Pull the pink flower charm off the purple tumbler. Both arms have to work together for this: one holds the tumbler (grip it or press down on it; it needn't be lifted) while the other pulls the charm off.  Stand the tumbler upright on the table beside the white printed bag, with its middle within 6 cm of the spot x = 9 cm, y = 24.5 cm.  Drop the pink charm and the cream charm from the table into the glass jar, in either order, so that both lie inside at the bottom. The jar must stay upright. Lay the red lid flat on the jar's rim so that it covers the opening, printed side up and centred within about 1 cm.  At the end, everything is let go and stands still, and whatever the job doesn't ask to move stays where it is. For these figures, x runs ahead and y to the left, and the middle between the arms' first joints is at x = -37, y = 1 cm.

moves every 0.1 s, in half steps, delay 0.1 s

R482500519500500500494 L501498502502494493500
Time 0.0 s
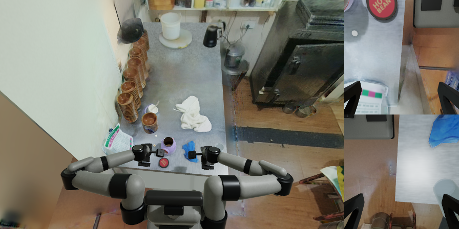C556 R547778349500600497504503600089e600691299 L459778355502600500496500400089e400691303

R463500540500500500494 L507494502505490485500
R448500553500500500484 L500494500507484483500
R448498559503500500488 L503496495505484482500e493474474
R446496560503500500494e459516565 L505494496506484479500e497468476
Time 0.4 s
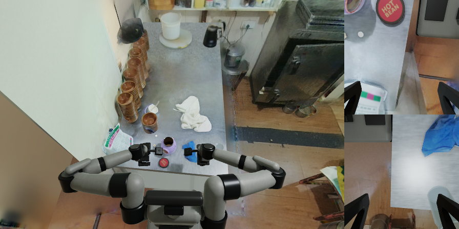C556 R539779356499600497504503600070e597695306 L460778355513599504506503400089e399690300

R468494539e470502542 L501490504506492489500
R466492540503500497489 L493486514509490492500
R460500546502500499489 L502488506508486485500
R444500554500500500493 L501490504508484479500
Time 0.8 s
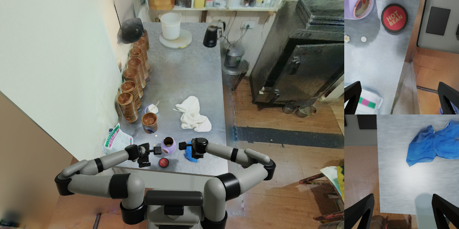C556 R532779365500600498504502600059e591698315 L460776357521597511516507402089e399687297

R463494537 L502498496502492487500e504474483
R465492542504500499488 L502494499504490489500e507474486
R460496548502502499488 L505484512510486484500
R445496559502502499494 L507478517514486480500
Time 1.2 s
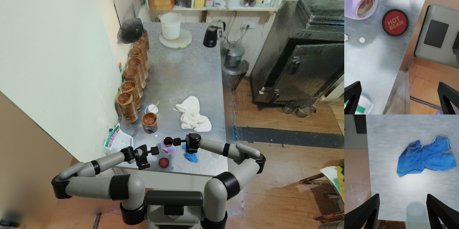C556 R523780374500600498504502600046e583702323 L461776356532593516527508404089e398684293

R461490537 L500492503506490489500
R460492533503500500489 L502496499504490489500
R453496541502500499488 L506492500507486483500
R438496551502500499493 L501492502507484481500e504480480
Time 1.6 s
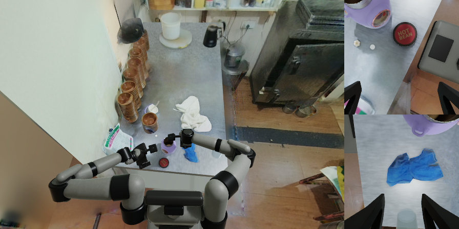C556 R516781381500600499504501600034e576704329 L461775357538589523535509407089e398682291

R454490530 L500494497504490489500e506482489
R453492525 L499488508506490489500
R447496530 L511476519512488484500
R427496538 L508486506508484479500
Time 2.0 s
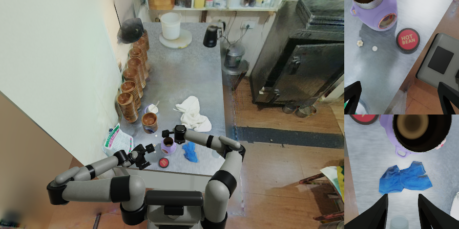C556 R505781388501600499504501600034e565706335 L461774358545584531546508411089e398680288

R445492522 L502496499504490489500
R448494516 L503496497502490487500
R443496520 L506492500507486483500
R425496523 L503492500508482479500
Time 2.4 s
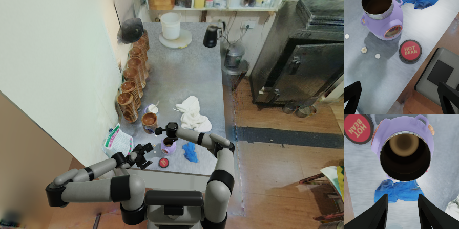C556 R497782391501600499504501600034e555707338 L462773358550578537553507415089e398680286

R443494510 L500496497504490486500
R446498508 L500494500504490489500
R442502513 L501492502505486485500
R422504515 L503492500507482481500
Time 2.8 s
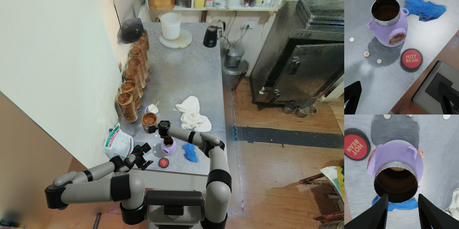C556 R486782395502600500505500600034e544708340 L462773358554572544561504421089e398680285

R436498500 L502496499505490488500
R445514501 L500496500503492492500
R450534509 L501494502503492492500
R440544507 L500494500504492489500
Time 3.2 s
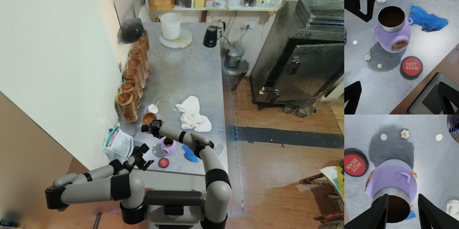C556 R476785397501600500504500600034e532710340 L462772359555567550566501425089e398680284

R443552499 L500496500502496493500
R460560500 Le508490501
R477574498 L502494499e508490501
R490548498 L508482512506502500500
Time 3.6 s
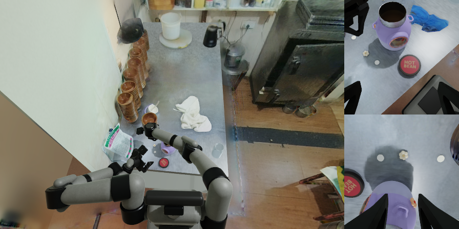C556 R468798397501600499504501600034e519715337 L460774357555567551569499427089e398680284

R489542496 L513474518509502498500
R483540502 L501496502
R489548496 L497502497
R493544492e478520490
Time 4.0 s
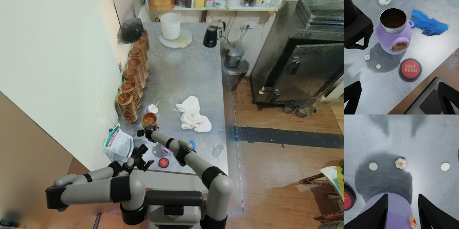C556 R467806398500600500504500600034e513717336 L462773358556565551568499427089e399680284

R490532495e489524494 L500498503
R489520491 L500500503
R490518485
R495518491
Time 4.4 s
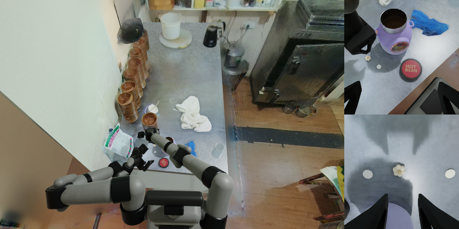C556 R466810399500600502503498600034e511721334 L462772358556565552568499427089e399679284

R498520491
R498518489
R495512491e505526493
R493510495e505526493
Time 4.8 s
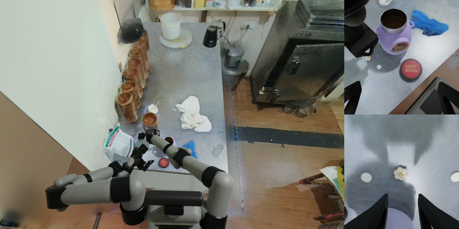C556 R467813399501600501503499600034e511724334 L462772358556565552568499427089e399679284

R495512494
R496514490
R496508493
R495502494
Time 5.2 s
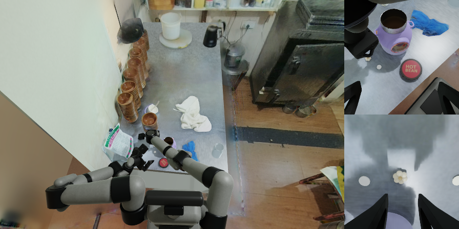C556 R466815399500600501504499600034e510727333 L462772358556565552568499427089e399679284

R493500492
R496502493
R496502493
R499502493
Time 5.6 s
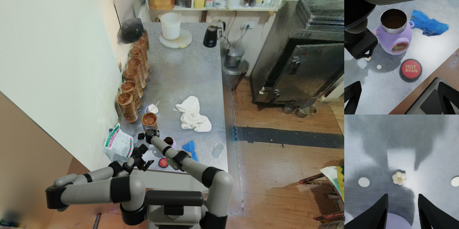C556 R466815399500600501504499600034e510727332 L462772358556565552568499427089e399679284

R499502496
hold
hold
hold
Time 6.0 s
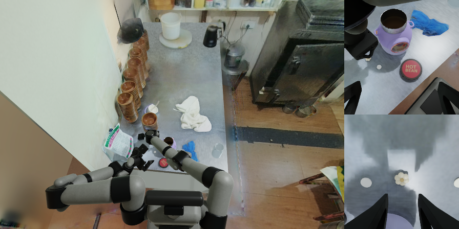C556 R466815398500600500503500600034e510728332 L462772358556565552568499427089e399679284

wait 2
R493510498505500506500
R486522499511500509500
R498526507511502506500
R506528510508504503500e505528490
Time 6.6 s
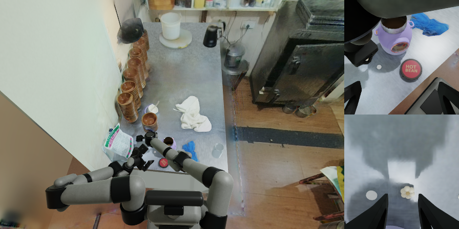C556 R463818397495600503503497600034e511730331 L462772358556565552568499427089e399679284

R502526506e494522490
R497524503
R490508504
R489498502
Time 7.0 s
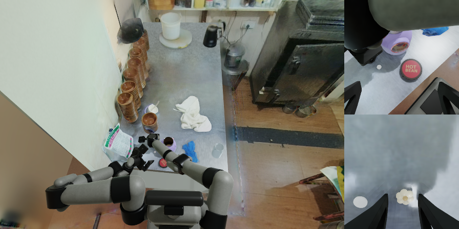C556 R464823398495600505504495600034e510733330 L462772358556565552568499427089e399679284

R496500501503500500466
R502500506503500500466
R502500506503500500479
R501498504503500500482
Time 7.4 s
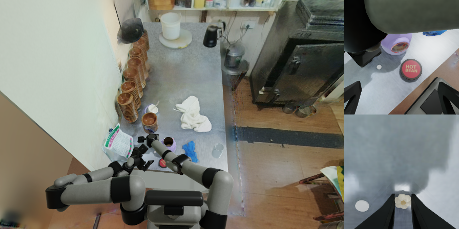C556 R463823397494600505504495600018e510733330 L462772358556565552568499427089e399679284

R500498503503500500482
R507498505502502499482
R508474506
R505450503
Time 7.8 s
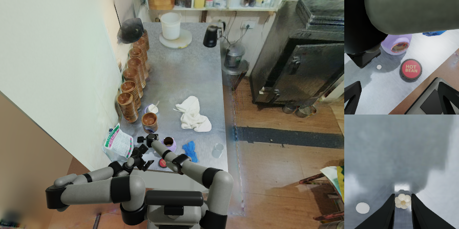C556 R462820396494600504504496600018e512733331 L462772358556565552568499427089e399679284

R508438512e545520500
R509438516e541532496
R509480495
R508510482493500498490
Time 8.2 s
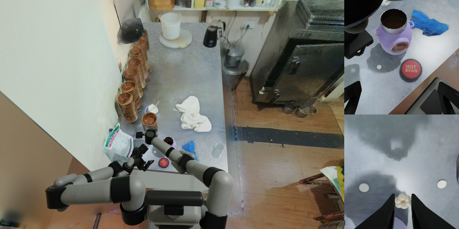C556 R462810399494600508503492600018e517734331 L462772358556565552568499427089e399679284

R504506489
R498504489
R498504491
R498504491
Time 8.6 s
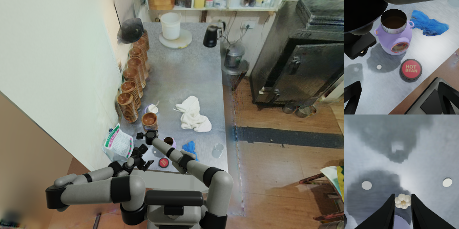C556 R463811399495600507503493600018e517734331 L462772358556565552568499427089e399679284

R499502493
R499500496
hold
hold
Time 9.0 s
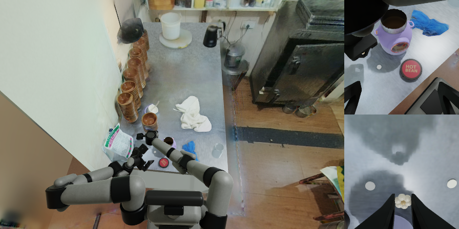C556 R463811398495600505504495600018e519734331 L462772358556565552568499427089e399679284

hold
R503470500
R504440499
R508420506
R512420508
R517426504
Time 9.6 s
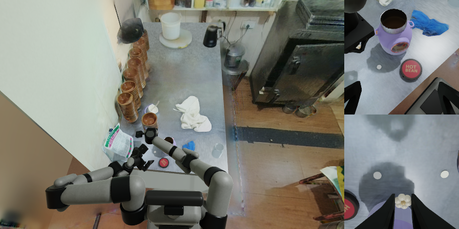C556 R464796396494600505503495600018e525732333 L462772358556565552568499427089e399679284

R515450502
R527454500
R544454493e557462519
R557446495499500496490e565446523
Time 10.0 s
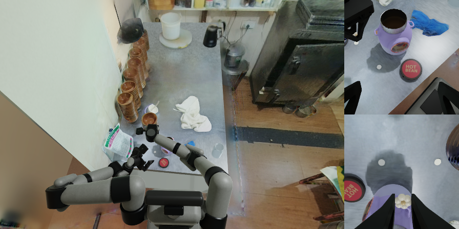C556 R468788394493600502503498600018e531729335 L462772358556565552568499427089e399679284

R546458513503502495490
R549476505
R560492487497500497490
R580496486498500494490e571468502
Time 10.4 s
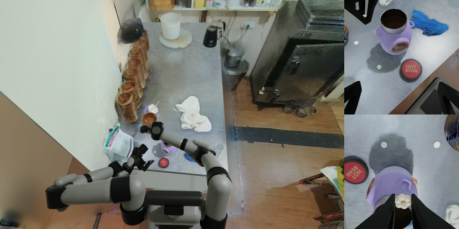C556 R477782393495600503502497600018e542723338 L462772358556565552568499427089e399679284

R562496498e551462503
R559490504503502497490
R564490500503500497490
R576494492500500497490
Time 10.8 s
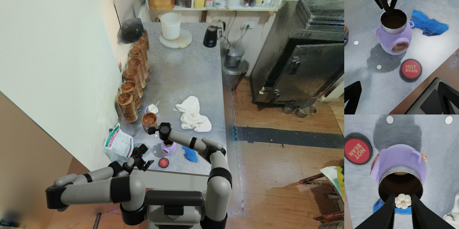C556 R490782391497600501503499600018e553718337 L462772358556565552568499427089e399679284

R562500498
R557500495e545474490
R559498491499498498490e549472486
R574492499
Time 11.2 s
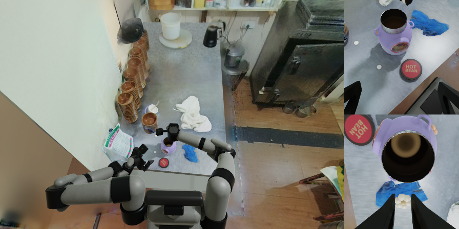C556 R504782388499600499504501600018e564715334 L462772358556565552568499427089e399679284

R561498503
R555498499 L507504508
R558498497 L513506518
R574500496 L518510521
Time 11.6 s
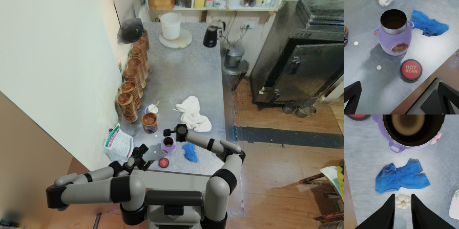C556 R514781387500600499503501600018e573713330 L463772360556564552568500427089e399680286

R561506500 L513508515
R556506497e537484476 L513514512
R556502494e542482472 L514514522
R575498495 L522516528e509518540
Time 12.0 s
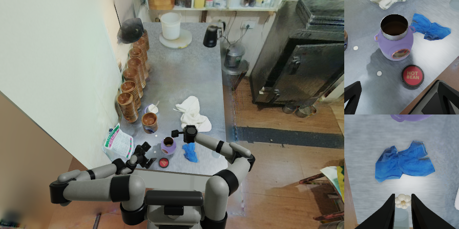C556 R526783385499600498503502600018e581711325 L466774364556564552568500427089e399683291

R561498503 L519512518e508512530
R554502501 L521508521
R556504494 L523506536
R573504492 L532516536
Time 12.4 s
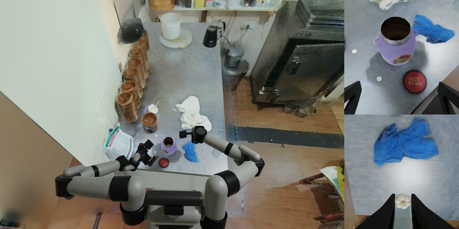C556 R538782384500600499503501600018e589707319 L470776369556564553568501427089e400687297

R560504498 L521518521
R553504496 L521518518
R557502495 L522518526
R574502494 L529518533
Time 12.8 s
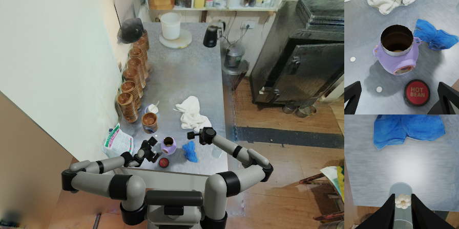C556 R550783382499600499503501600018e594704312 L475779374556564552568501427089e402691303

R560504495 L523514520
R550504496 L519514515
R548504498 L513514518
R557504498 L514512519
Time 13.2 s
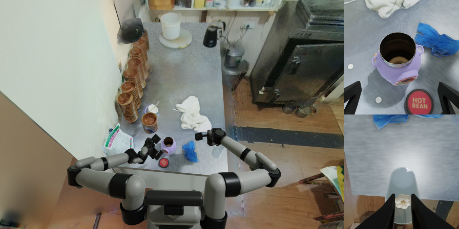C556 R562783381499600499503501600018e598701307 L479781379556564552568500427089e404695308

R551506498 L513512512
R537506500 L509510508
R528508502 L508508509
R522510504 L506508510
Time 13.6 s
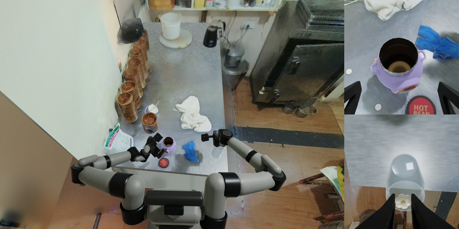C556 R570784379500600499503501600018e600699303 L481782381556564552568500426089e405698310

R518512503 L505508509
R514510504 L504508505
R511508504 L504506505
R512506505 L504506505
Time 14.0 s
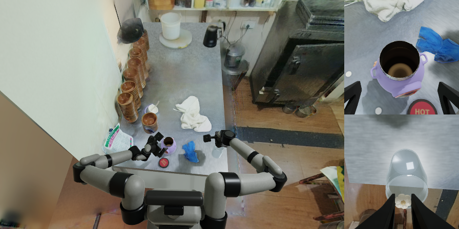C556 R573785379500600499504501600018e601699302 L482783383556564552568500426089e406699312

R512508505 L504506505
R512508505 L501506504
R510506505 L501506504
R505504506 L500504500
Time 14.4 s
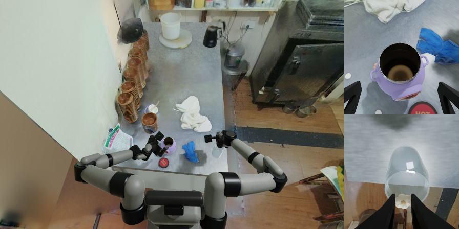C556 R574787379500600499504501600018e601699302 L483783384556564552568500426089e406700313

R502502506 L499504498
R501502507 L499504498
R500502506 L499504498
R500500506
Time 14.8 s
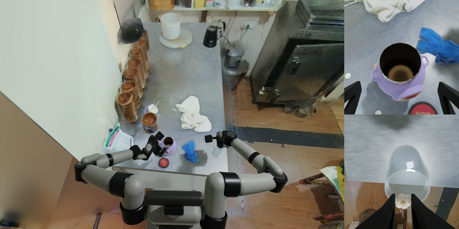C556 R575787379500600499504501600018e601700302 L483784384556564552568500427089e406700313

hold
hold
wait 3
R506510500 L512512511
R510520502 L524526521
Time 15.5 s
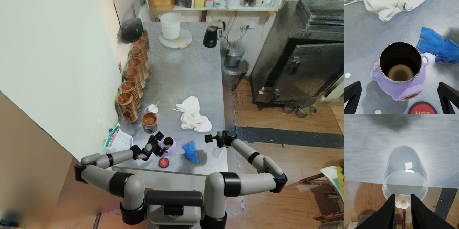C556 R575787380499600500503500600018e601700302 L483784385556564552568500427089e407702314

R511524501 L535534528
R508522503 L539538527
R500510506 L535534525
R498502504 L533530522
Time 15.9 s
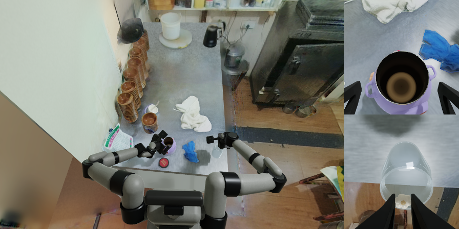C556 R577791379499600499505501600018e601701302 L489791390556565552569499427089e411708319

R498500504502498499515 L521516511500502500461
R498500504502498499515 L508504503500502500461
R498500504502498499514 L500500500501502502474
R498500504 L500500500501502502483
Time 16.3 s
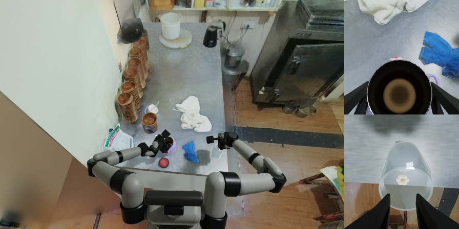C556 R578791379499600499504501600031e601702302 L492793392556565552569499427067e414711321

R497500503 L500500500501502502483
L500498500501502502483
hold
R490474501 L500500500500510500490
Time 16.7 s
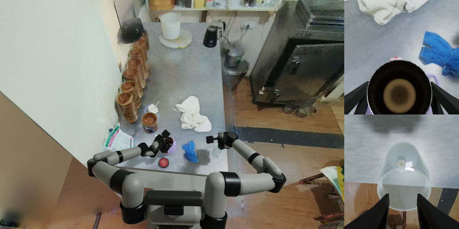C556 R577791380500600500504500600032e601701302 L492793392556565552568499427067e414711321

R483450502500500503500 L502502499500518500490
R457448508499498517500 L499502498500524500490
R444460512499500530500 L497500500500528500490
R433484508498498537500 L497500500500532500490
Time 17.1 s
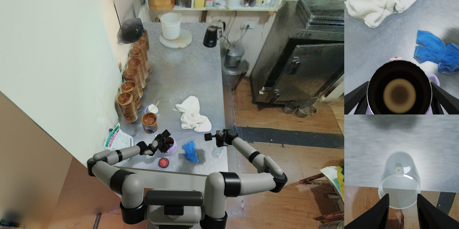C556 R569783382489599501502499600032e601700302 L493793391564564542555499417067e414710321

R432498504496498538500 L497500500500532500490
R433506505496498538500 L494502502501532502490
R429504507497498540500 L495502504501532502490
R427504511499498541500 L497500503500534500490
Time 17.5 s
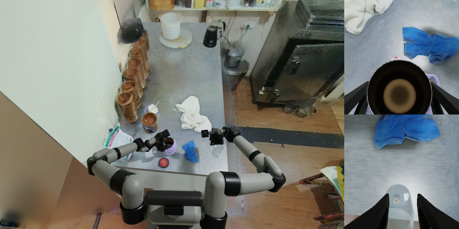C556 R556782384463593499500501600032e601704304 L493793391572564525534499406067e415709323

R426506509497498540500 L497500500500534500490
R423514509499498538500 L499500498500532500490
R420516509499498538500 L502500499500530500490
R446512505498498525500 L503500497500522500490
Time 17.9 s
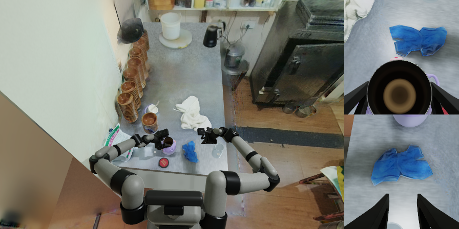C556 R542784387441580499498500600032e599712306 L492793391576564509512499401067e417709324

R447514504497498524500 L505500496500520500490e507514505
R438512511498498528500 L505500496500524500490e508516506
R443514508497498527500 L504500499500518497490
R435518501497498527500 L506500498500514497490
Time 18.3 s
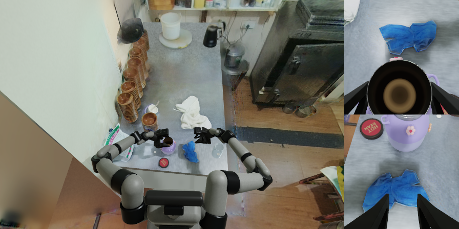C556 R530787389427569498497500600032e594723309 L492793391576565498498499400067e418711326

R432518507497498530500 L507498496500514497490
R437514507497498527500 L507498496500512497490
R441518499496496522500 L506500498500506497490
R448514501499496520500 L506498498
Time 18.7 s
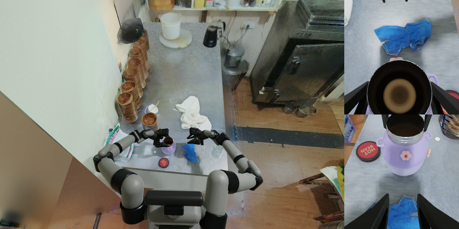C556 R520791391418557497497500600032e589731311 L492793391576565494493499400067e419712327

R454512503499498517500 L506498498
R459512499498496513500 L506498498
R472510498498496510500 L506498498
R479508497 L506498498
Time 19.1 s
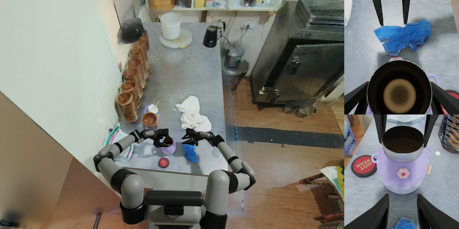C556 R512793392413549497496499600032e584737313 L492793391576564494493499400067e420712327

R483508496 L504498499
R486508496
R488508495
R490508495
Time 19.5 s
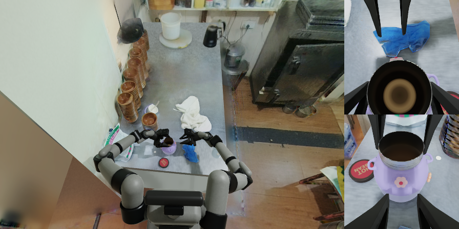C556 R510794392412548496495499600032e582738313 L492793391577564493492499400067e420712327

R490510495
R489510496
R489510496
R493508495
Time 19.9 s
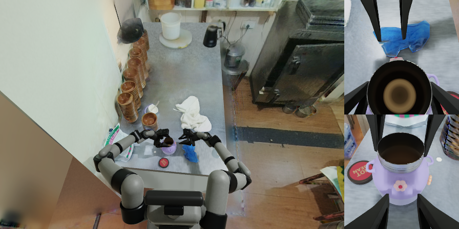C556 R508794392412548496495498600032e581739314 L492793391577564493492499400067e420712327

R496506495
R499506496
R499506496
R499506496
R499506496
R500504497
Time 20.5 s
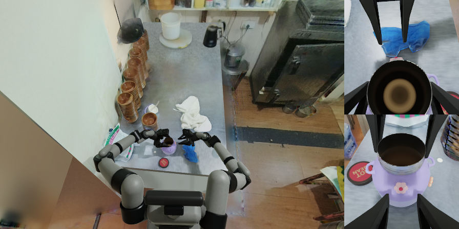C556 R507795392412548496495499600032e581739314 L492793391577564493492499400067e420712327

hold
hold
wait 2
R494506500
R486510499
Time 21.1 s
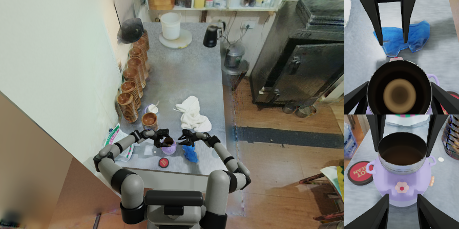C556 R507796392413548496495499600032e580740314 L492793391577564493492499400067e420712327

R479514497
R478512496
R479512497
R480512499
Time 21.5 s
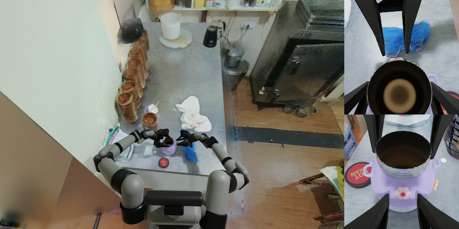C556 R504798391413548496495499600032e579741314 L492793391577564493492499400067e420712327

R487508498
R494502500
R500498500500500500494
R501498502500500500494
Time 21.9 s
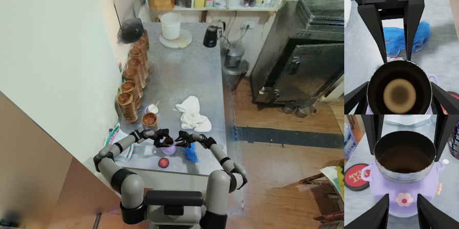C556 R502799391412548496495500600030e578742315 L492793391577564493492499400067e420712327

R500498503500500500488
R500496503500500500488
R501496502500500500488
R500498500500500500491
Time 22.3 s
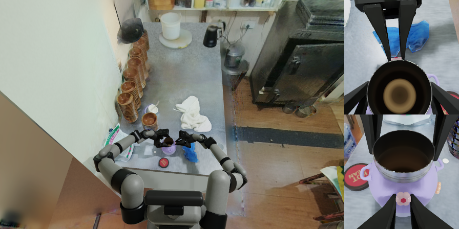C556 R502799391413548496495500600015e578742315 L492793391577564493492499400067e420712327

R500498500500500500491
R500498500500500500495
R499498498500500500495
R504494499500500500495
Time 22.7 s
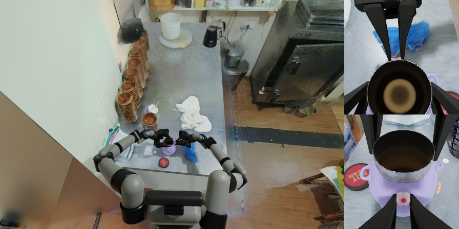C556 R502799391413548496495500600015e578742315 L492793391577564493492499400067e420712327

R510490499501500502504
R517488501
R521486503
R520486501
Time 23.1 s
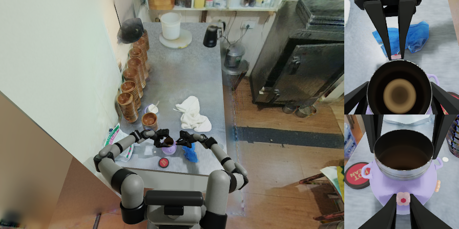C556 R504799390413549496496501600015e579741314 L493793390577564493491499400067e420712327

R515484502
R513484502
R511484504
R511482504
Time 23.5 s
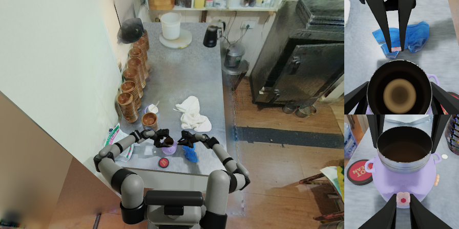C556 R507798390413549496496501600015e580740313 L493793390577564493491499400067e420712327

R511482504
R511484504
R510486505
R505488503
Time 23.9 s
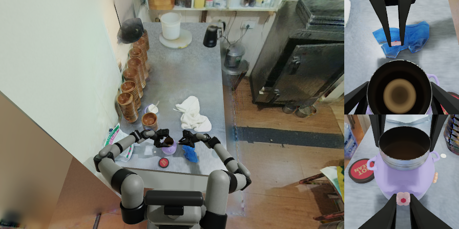C556 R508797390413549496496501600015e581740313 L493793391577564493492499400067e420712327

R503488503
R501488504
R500488503
R500488503
R501492504
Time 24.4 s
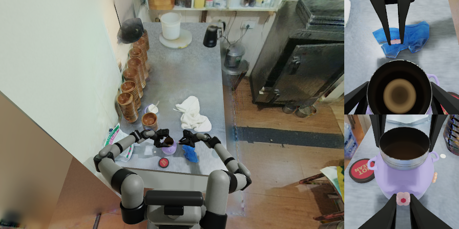C556 R508796391412548496495500600015e582739313 L493793391577564493492499400067e420712327

R501496502
hold
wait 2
R519494497499500490500 L493474501
R537486494498502480500 L486446502500498500490
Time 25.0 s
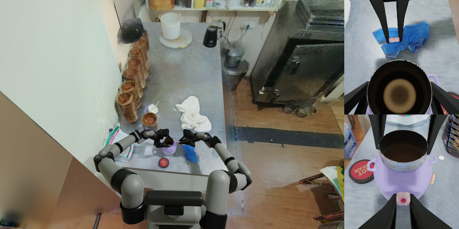C556 R509795390413549496495500600015e584737313 L492793390577564493492499400067e419711326

R560476495501504470500 L467444511501484502490
R570472495502504466500 L456458517501470502490
R556482497502504475500 L461482510501474502490
R556482497500504473500 L460496503498476501490
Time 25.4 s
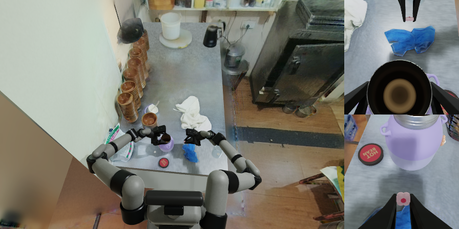C556 R521789389424565497495500600015e591727311 L485786392576565504506499400067e414705323

R562482491499504469500 L463494509500470500490
R551482495502502475500 L471492509502476499490
R562482501503504470500 L467494508500474500490
R568482493502504466500 L463494509500468500490
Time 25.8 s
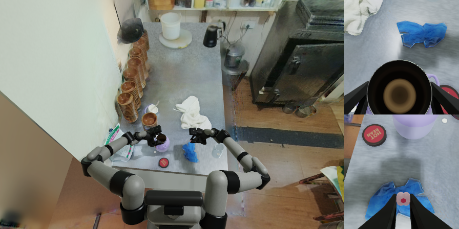C556 R530786387436577497497502600015e595718309 L479785394574565518524499403067e410702319

R553484494503504473500 L470494505500476500490
R560486498502504472500 L466498506500474500490
R569494490499504466500 L463494509502468499490
R554494492500502473500 L470496505500476500490
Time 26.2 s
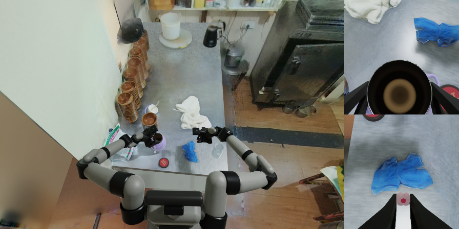C556 R542783385453588498500502600015e598710307 L473784395569564533543500410067e408700315

R557492495503502473500 L466500503497474500490
R569500488501502467500 L463500506499468498490
R556502488499502474500 L471498504502476499490
R561500494500504473500 L469500504500476500490
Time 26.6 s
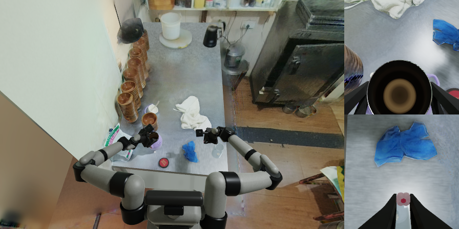C556 R553782384469595500501501600015e600704305 L466784397561565545559500419067e405699312

R569504490501502467500 L463500503499470498490
R556506488499502474500 L470500502499476498490
R560504493502504475500 L467500502498474501490
R569508490501502470500 L464500505500470500490
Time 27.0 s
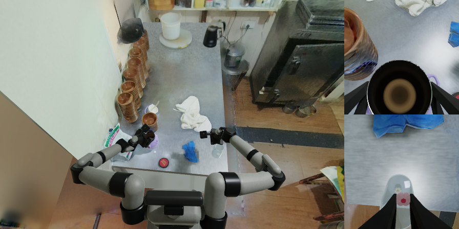C556 R564783383486599500502500600015e600700304 L459785398552565556573500432067e404698310

R560508490499502474500 L473500502499476498490
R547516493500502484500 L466500506499474498490
R544526496502502490500 L463498506502468499490
R536526495500504494500 L474498504502478499490
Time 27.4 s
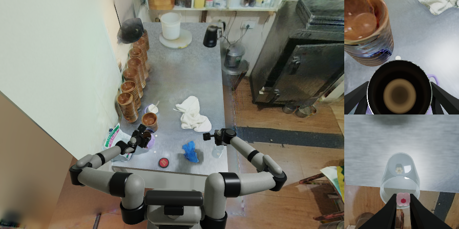C556 R573784381498600500503500600015e601699303 L452785399540566564585500448067e403699309

R517520495 L487510503502488499490
R503510497 L493522504502492499490
R502508499 L491522505502492499490
R502508499 L498516504
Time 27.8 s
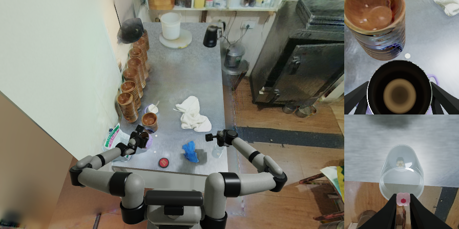C556 R575786381499600500504500600015e601699303 L450789398535565567588500453067e403700309

R502506499 L501510504
R502504499 L504506507
L504508507
L505508506
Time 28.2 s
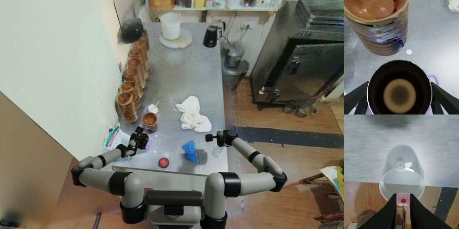C556 R575787381499600500504500600015e601699302 L449792398535566567589499454067e404702310

L505506506
L507506505
L504506505
L504504505
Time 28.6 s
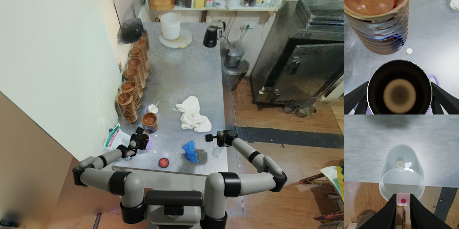C556 R575787380499600500504500600015e601699302 L449793399535565567589499454067e404704310

L503502503
L504502502
L504502502
L504502502
hold
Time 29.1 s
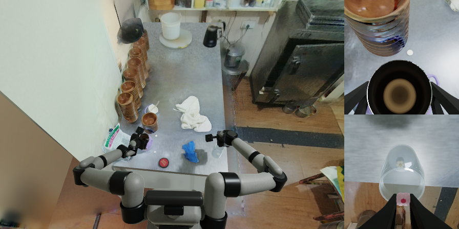C556 R575787380499600500504500600015e601699303 L450793399535565568589500454067e404704310

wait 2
R497510500
R492518499
R490524498
R490524498
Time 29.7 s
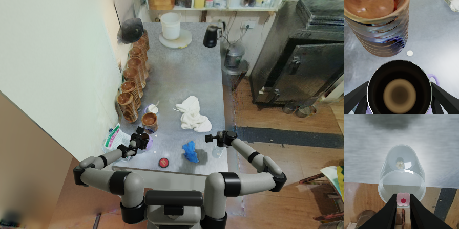C556 R574789380499600500503500600015e601700303 L450793399535565568589500454067e404704311

R496512501
R500504500
R501500502500500500518 L500500497500498500523
R501500502502500499518 L500500497500498500523
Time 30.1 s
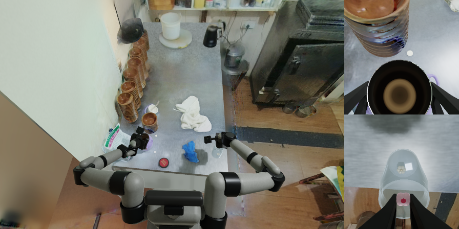C556 R574791380499600500503500600025e600702303 L450794399535565568589500454078e404704311

R501500502502500499513 L500500500500500500519
L498496501
hold
L498496501
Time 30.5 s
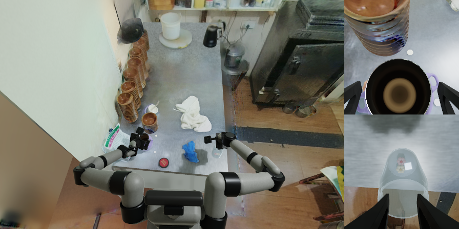C556 R574791380500600500503500600032e600702303 L450794399535565568589500455088e404704310

L496498501
R502472499 L488482484
R505446496 L480466465
R525440480500500500508 L485464449497502503500
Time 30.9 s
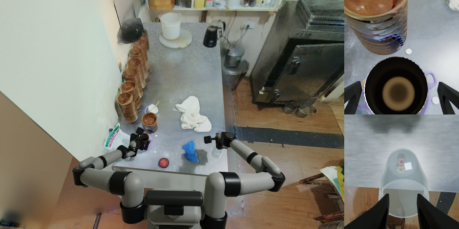C556 R573788379499600501502500600032e601699301 L449792395536565567588499453088e403702308

R549450465499502498508 L491472447495504504500
R560464456497502500505 L505476442494506505500
R555470457500500500510 L521500448491510508500
R554474455501498502509 L536514456491514511500
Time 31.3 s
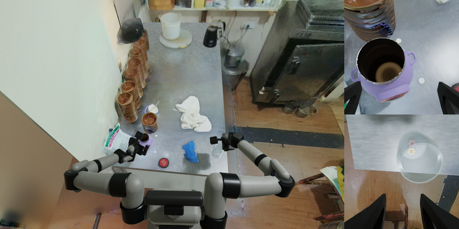C556 R584781372500600500504500600043e603690294 L451788384537569562586499450088e401696304

R556478451501500502506 L551524458489516509500
R537484470 L543514473494512505500
R533484471500500500509 L540514476494510505500
R535482467500496503508 L543520467492514509500
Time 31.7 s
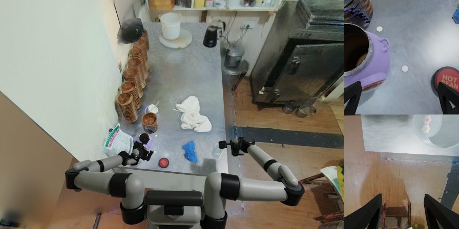C556 R593779365501600500504500600051e604682286 L457792378538574556582501443088e402697305

R553478454500500503505 L560526453487518509500
R551478464503502500505 L562526456488518508500
R539482474502502499505 L558524460489516509500
R527486479 L558526457489518509500
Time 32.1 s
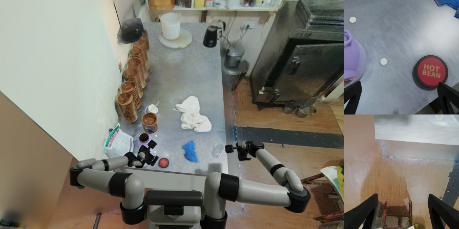C556 R602776356501600500504500600059e603677281 L468798369538581544575500434088e404700309

R514490488 L553534467492514507500
R507494496 L541538483495510504500
R500494503 L531542486495508504500
R497494505 L518538487494506505500
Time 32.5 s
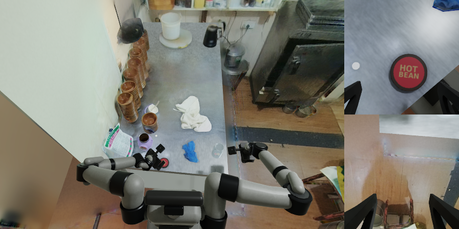C556 R603775355501600499503501600059e603676279 L477804364540584538570499428088e407705313

R495494504 L518528490497504503500
R498494504 L512524495
R497496503 L504522499
L501518502
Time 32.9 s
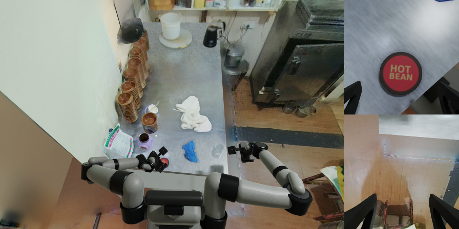C556 R603775355500600500503500600059e603676279 L480809363539585535568499427088e409709315

L504512505
L505510506
L504512505e500520497
L503512503e499522496
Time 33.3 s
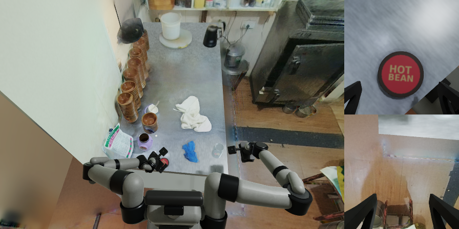C556 R603775355500600500503500600059e603676279 L480811364539584536568499427088e410711316

L500514497
L499512493
L499506496
hold
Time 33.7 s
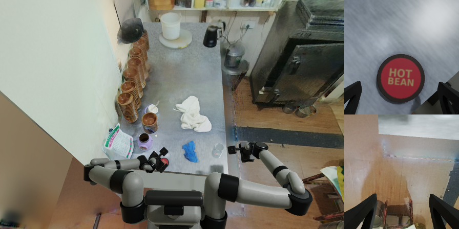C556 R603775355500600500503500600059e603676279 L481812364540584536569499427088e410713315

hold
hold
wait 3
L503512503
L507524505
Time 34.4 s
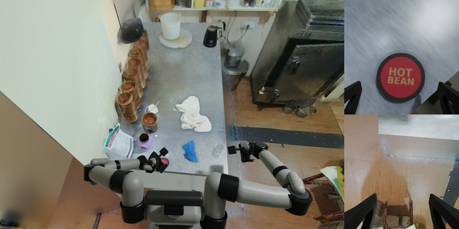C556 R603775355500600500503500600059e603676279 L480813364539585536568500427088e410715316

L510532505
L513530502
L512528505
L512526505
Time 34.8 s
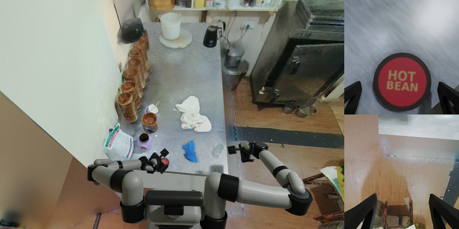C556 R603775355500600500503500600059e603676279 L481821365538585536568500427088e413719317

L510514505
L508502501
L505496503499500498463
L503496503500500500463
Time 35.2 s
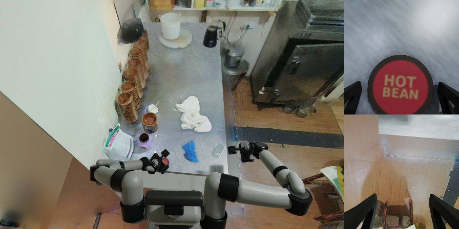C556 R603775355500600500503500600059e603676279 L482822365538585536568500427076e414721317

L503496503502500499476e496506495
L501498502500500500482e495506494
L499500498500500500482
L499502496499500498482
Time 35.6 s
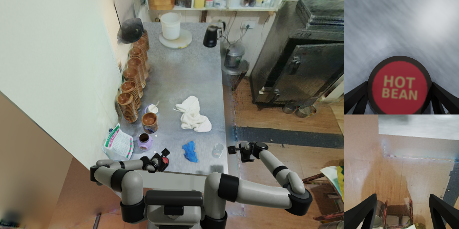C556 R603775355500600500503500600059e603676279 L482822366538585536568500427070e413721317

L496480495
L493462492
L493454495
L488454505
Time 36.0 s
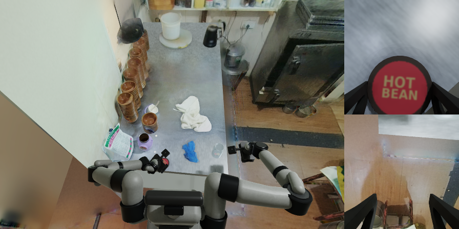C556 R603775355500600500503500600059e603676279 L483817364540585535568498427070e411719316

L490472506
L493490504
L494498502
L494500502
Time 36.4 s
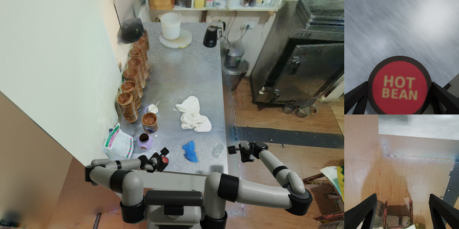C556 R603775355500600500503500600059e603676279 L482814364540585535568499427070e410716315

L494500502
L497498503
L497498503
hold
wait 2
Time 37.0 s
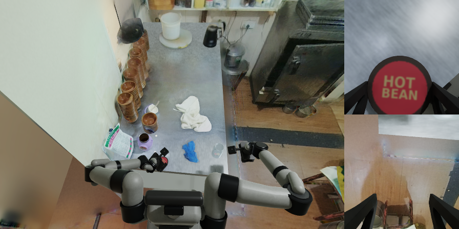C556 R603775355500600500503500600059e602675278 L481814364539585535568499427070e410715316

R519494486 L520478504500508500490
R539488471 L539456505500514500490
R545488469 L557440511502520499490
R538490477 L566440509502522499490
R524492482 L563442508500522497490
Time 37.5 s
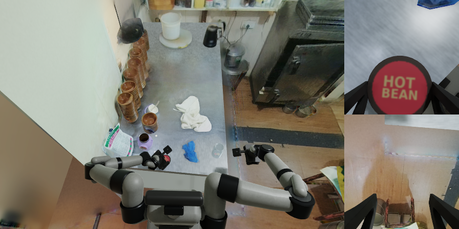C556 R610773350500600500503500600059e601672276 L490803365541586530559500419070e412711318

R516494488 L546458507500514497490
R510496494 L546462510502516499490
L555460511500522500490
L570450516500526497490e525496526
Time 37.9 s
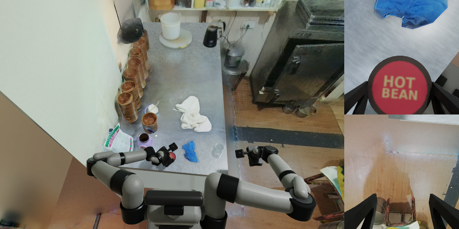C556 R612772349500600500504500600059e601671275 L497797366544586525550499414070e414709322

L551462516503518497490e517502517
L550472512502520499490
L557478511500526500490
L572466525502530499490
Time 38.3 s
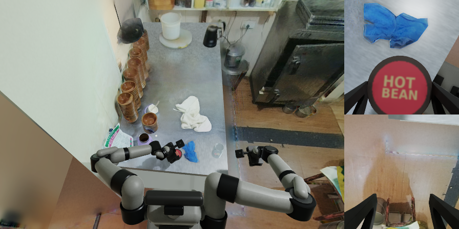C556 R612772349500600500503500600059e601671275 L508791369549585518537498407070e420708327

L571466536504530499490
L571476533502532499490
L563482527502528499490
L563482530502528499490
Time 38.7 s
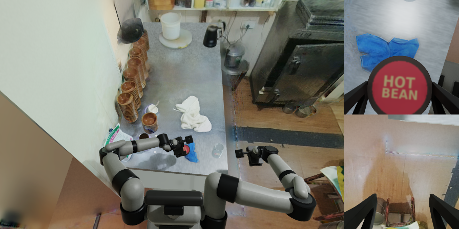C556 R612772349500600500503500600059e601671275 L521786376552585507516498401070e430706334

L569484533502532499490
L566484530503528497490
L571482526503528497490
L572486525502530499490
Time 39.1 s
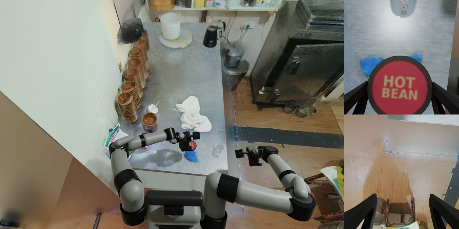C556 R612772349500600500503500600059e601671275 L532784382553585497498498400070e442705339

L570484529503530500490
L577488515502524499490
L573498505502516499490
L565502496502514499490
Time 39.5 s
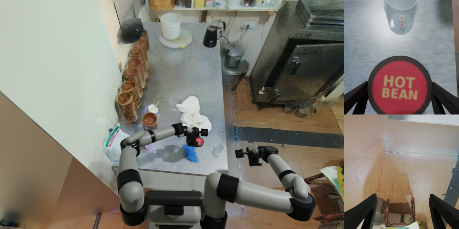C556 R612772349500600500503500600059e601671275 L543782386552585492486499401070e452705341

L556502494500512497490
L543504497499508498490e534518502
L533504495
L529508491
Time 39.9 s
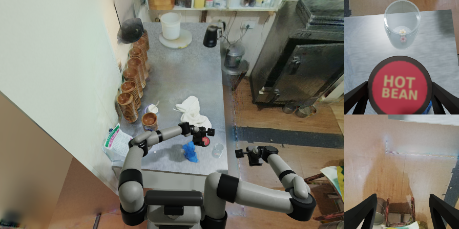C556 R612772349500600500503500600059e601671275 L552782386552584489481500402070e459707342

L522508492
L517508493
L514506495
L514506495
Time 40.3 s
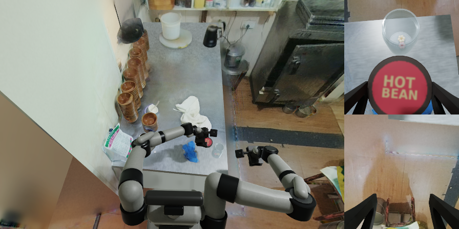C556 R612772349500600500503500600059e601671275 L555783385552585489480499402070e462708342

L513506497
L514504495
L511504498
L509502498
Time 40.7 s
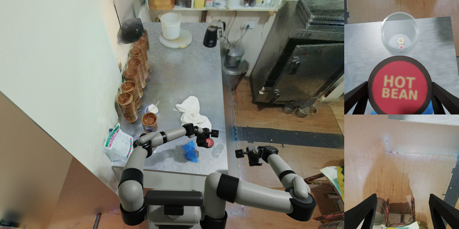C556 R612772349500600500503500600059e601671275 L557784384552585489480499402070e463709342

L504502499
L504502499
L504502499
hold
hold
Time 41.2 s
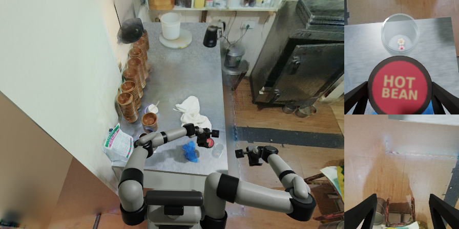C556 R612772349500600500503500600060e601671275 L557784384552585489480499402070e464709342

hold
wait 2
L521504497
L543508492
L561508481
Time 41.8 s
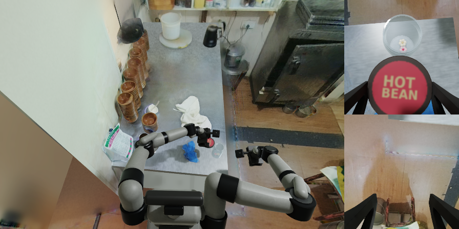C556 R612772349500600500503500600060e601671275 L560785385552585489481499402070e468710342

L564506479
L552506486
L539506490
L522502494
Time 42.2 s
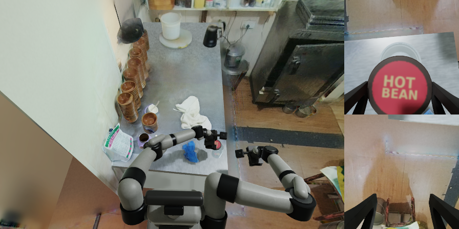C556 R612772349500600500503500600060e601671275 L570787382552585489480499402070e476712340

L519504494
L516510497
L517510493
L517506493
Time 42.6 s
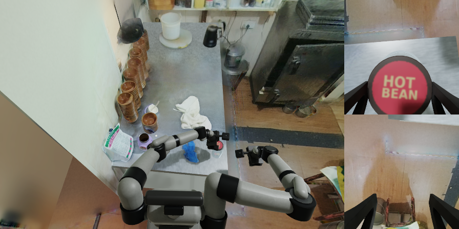C556 R612772349500600500503500600060e601671275 L573788381551585489481499402070e480712339

L513502497
L509504498
L506508498
L506510498
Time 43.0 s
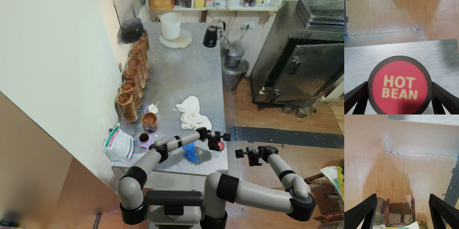C556 R612772349500600500503500600060e601671275 L574790381551585489481499402070e482713339

L507508496
L507504496
L505500496
hold
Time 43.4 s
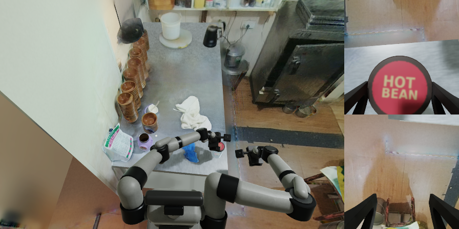C556 R612772349500600500503500600060e601671275 L575791381552585489481499402070e483714338

hold
hold
L500500500500502500520
L500500500500502500520
L500500500500502500517
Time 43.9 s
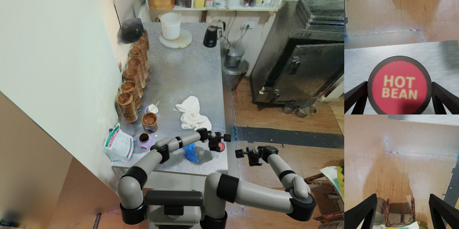C556 R612772349500600500503500600060e601671275 L575791381552585489480499402087e483714338

hold
hold
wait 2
L493478501
L486454502
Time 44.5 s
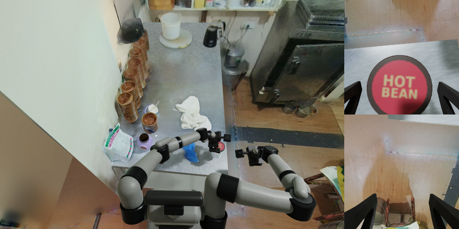C556 R612772349500600500503500600060e601671275 L575790380552585488479499402088e481712339

L464430510
L444422517
L442440522
L452456521
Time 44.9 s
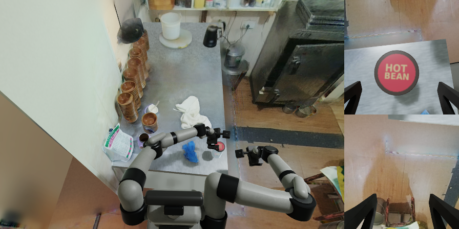C556 R612772349500600500503500600060e601671275 L569776382552584488478500402088e474707341

L475478508
L489492502
L496500501
L496500498
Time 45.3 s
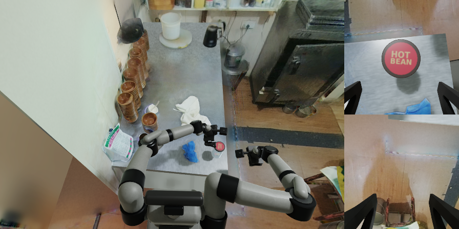C556 R612772349500600500503500600060e601671275 L566773383552585489479500402088e470705342

L497500500
L496500501
L496500501
hold
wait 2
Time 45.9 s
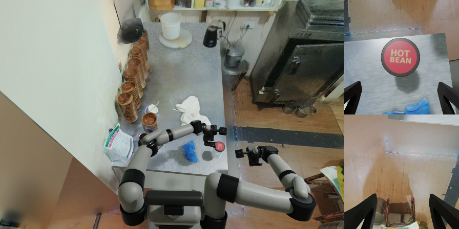C556 R612772349500600500503500600060e601671275 L565773383552585488479499402088e470705342

hold
hold
hold
hold
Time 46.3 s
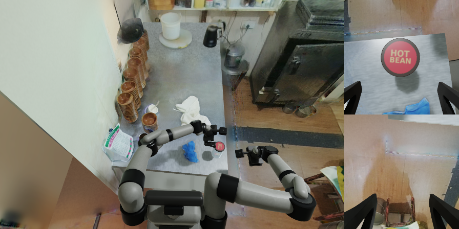C556 R612772349500600500503500600060e601671275 L566773383552585488479499402088e470705342

hold
hold
hold
hold
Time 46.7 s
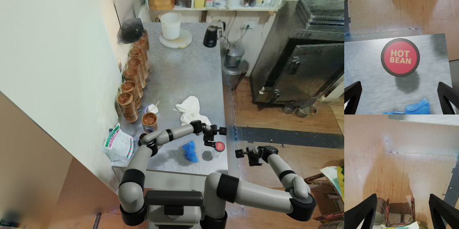C556 R612772349500600500503500600060e601671275 L566773383552585488479499402088e470705342

hold
hold
hold
hold
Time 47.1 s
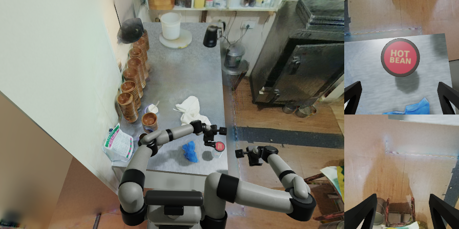C556 R612772349500600500503500600060e601671275 L566773383552585488479499402088e470705342

done
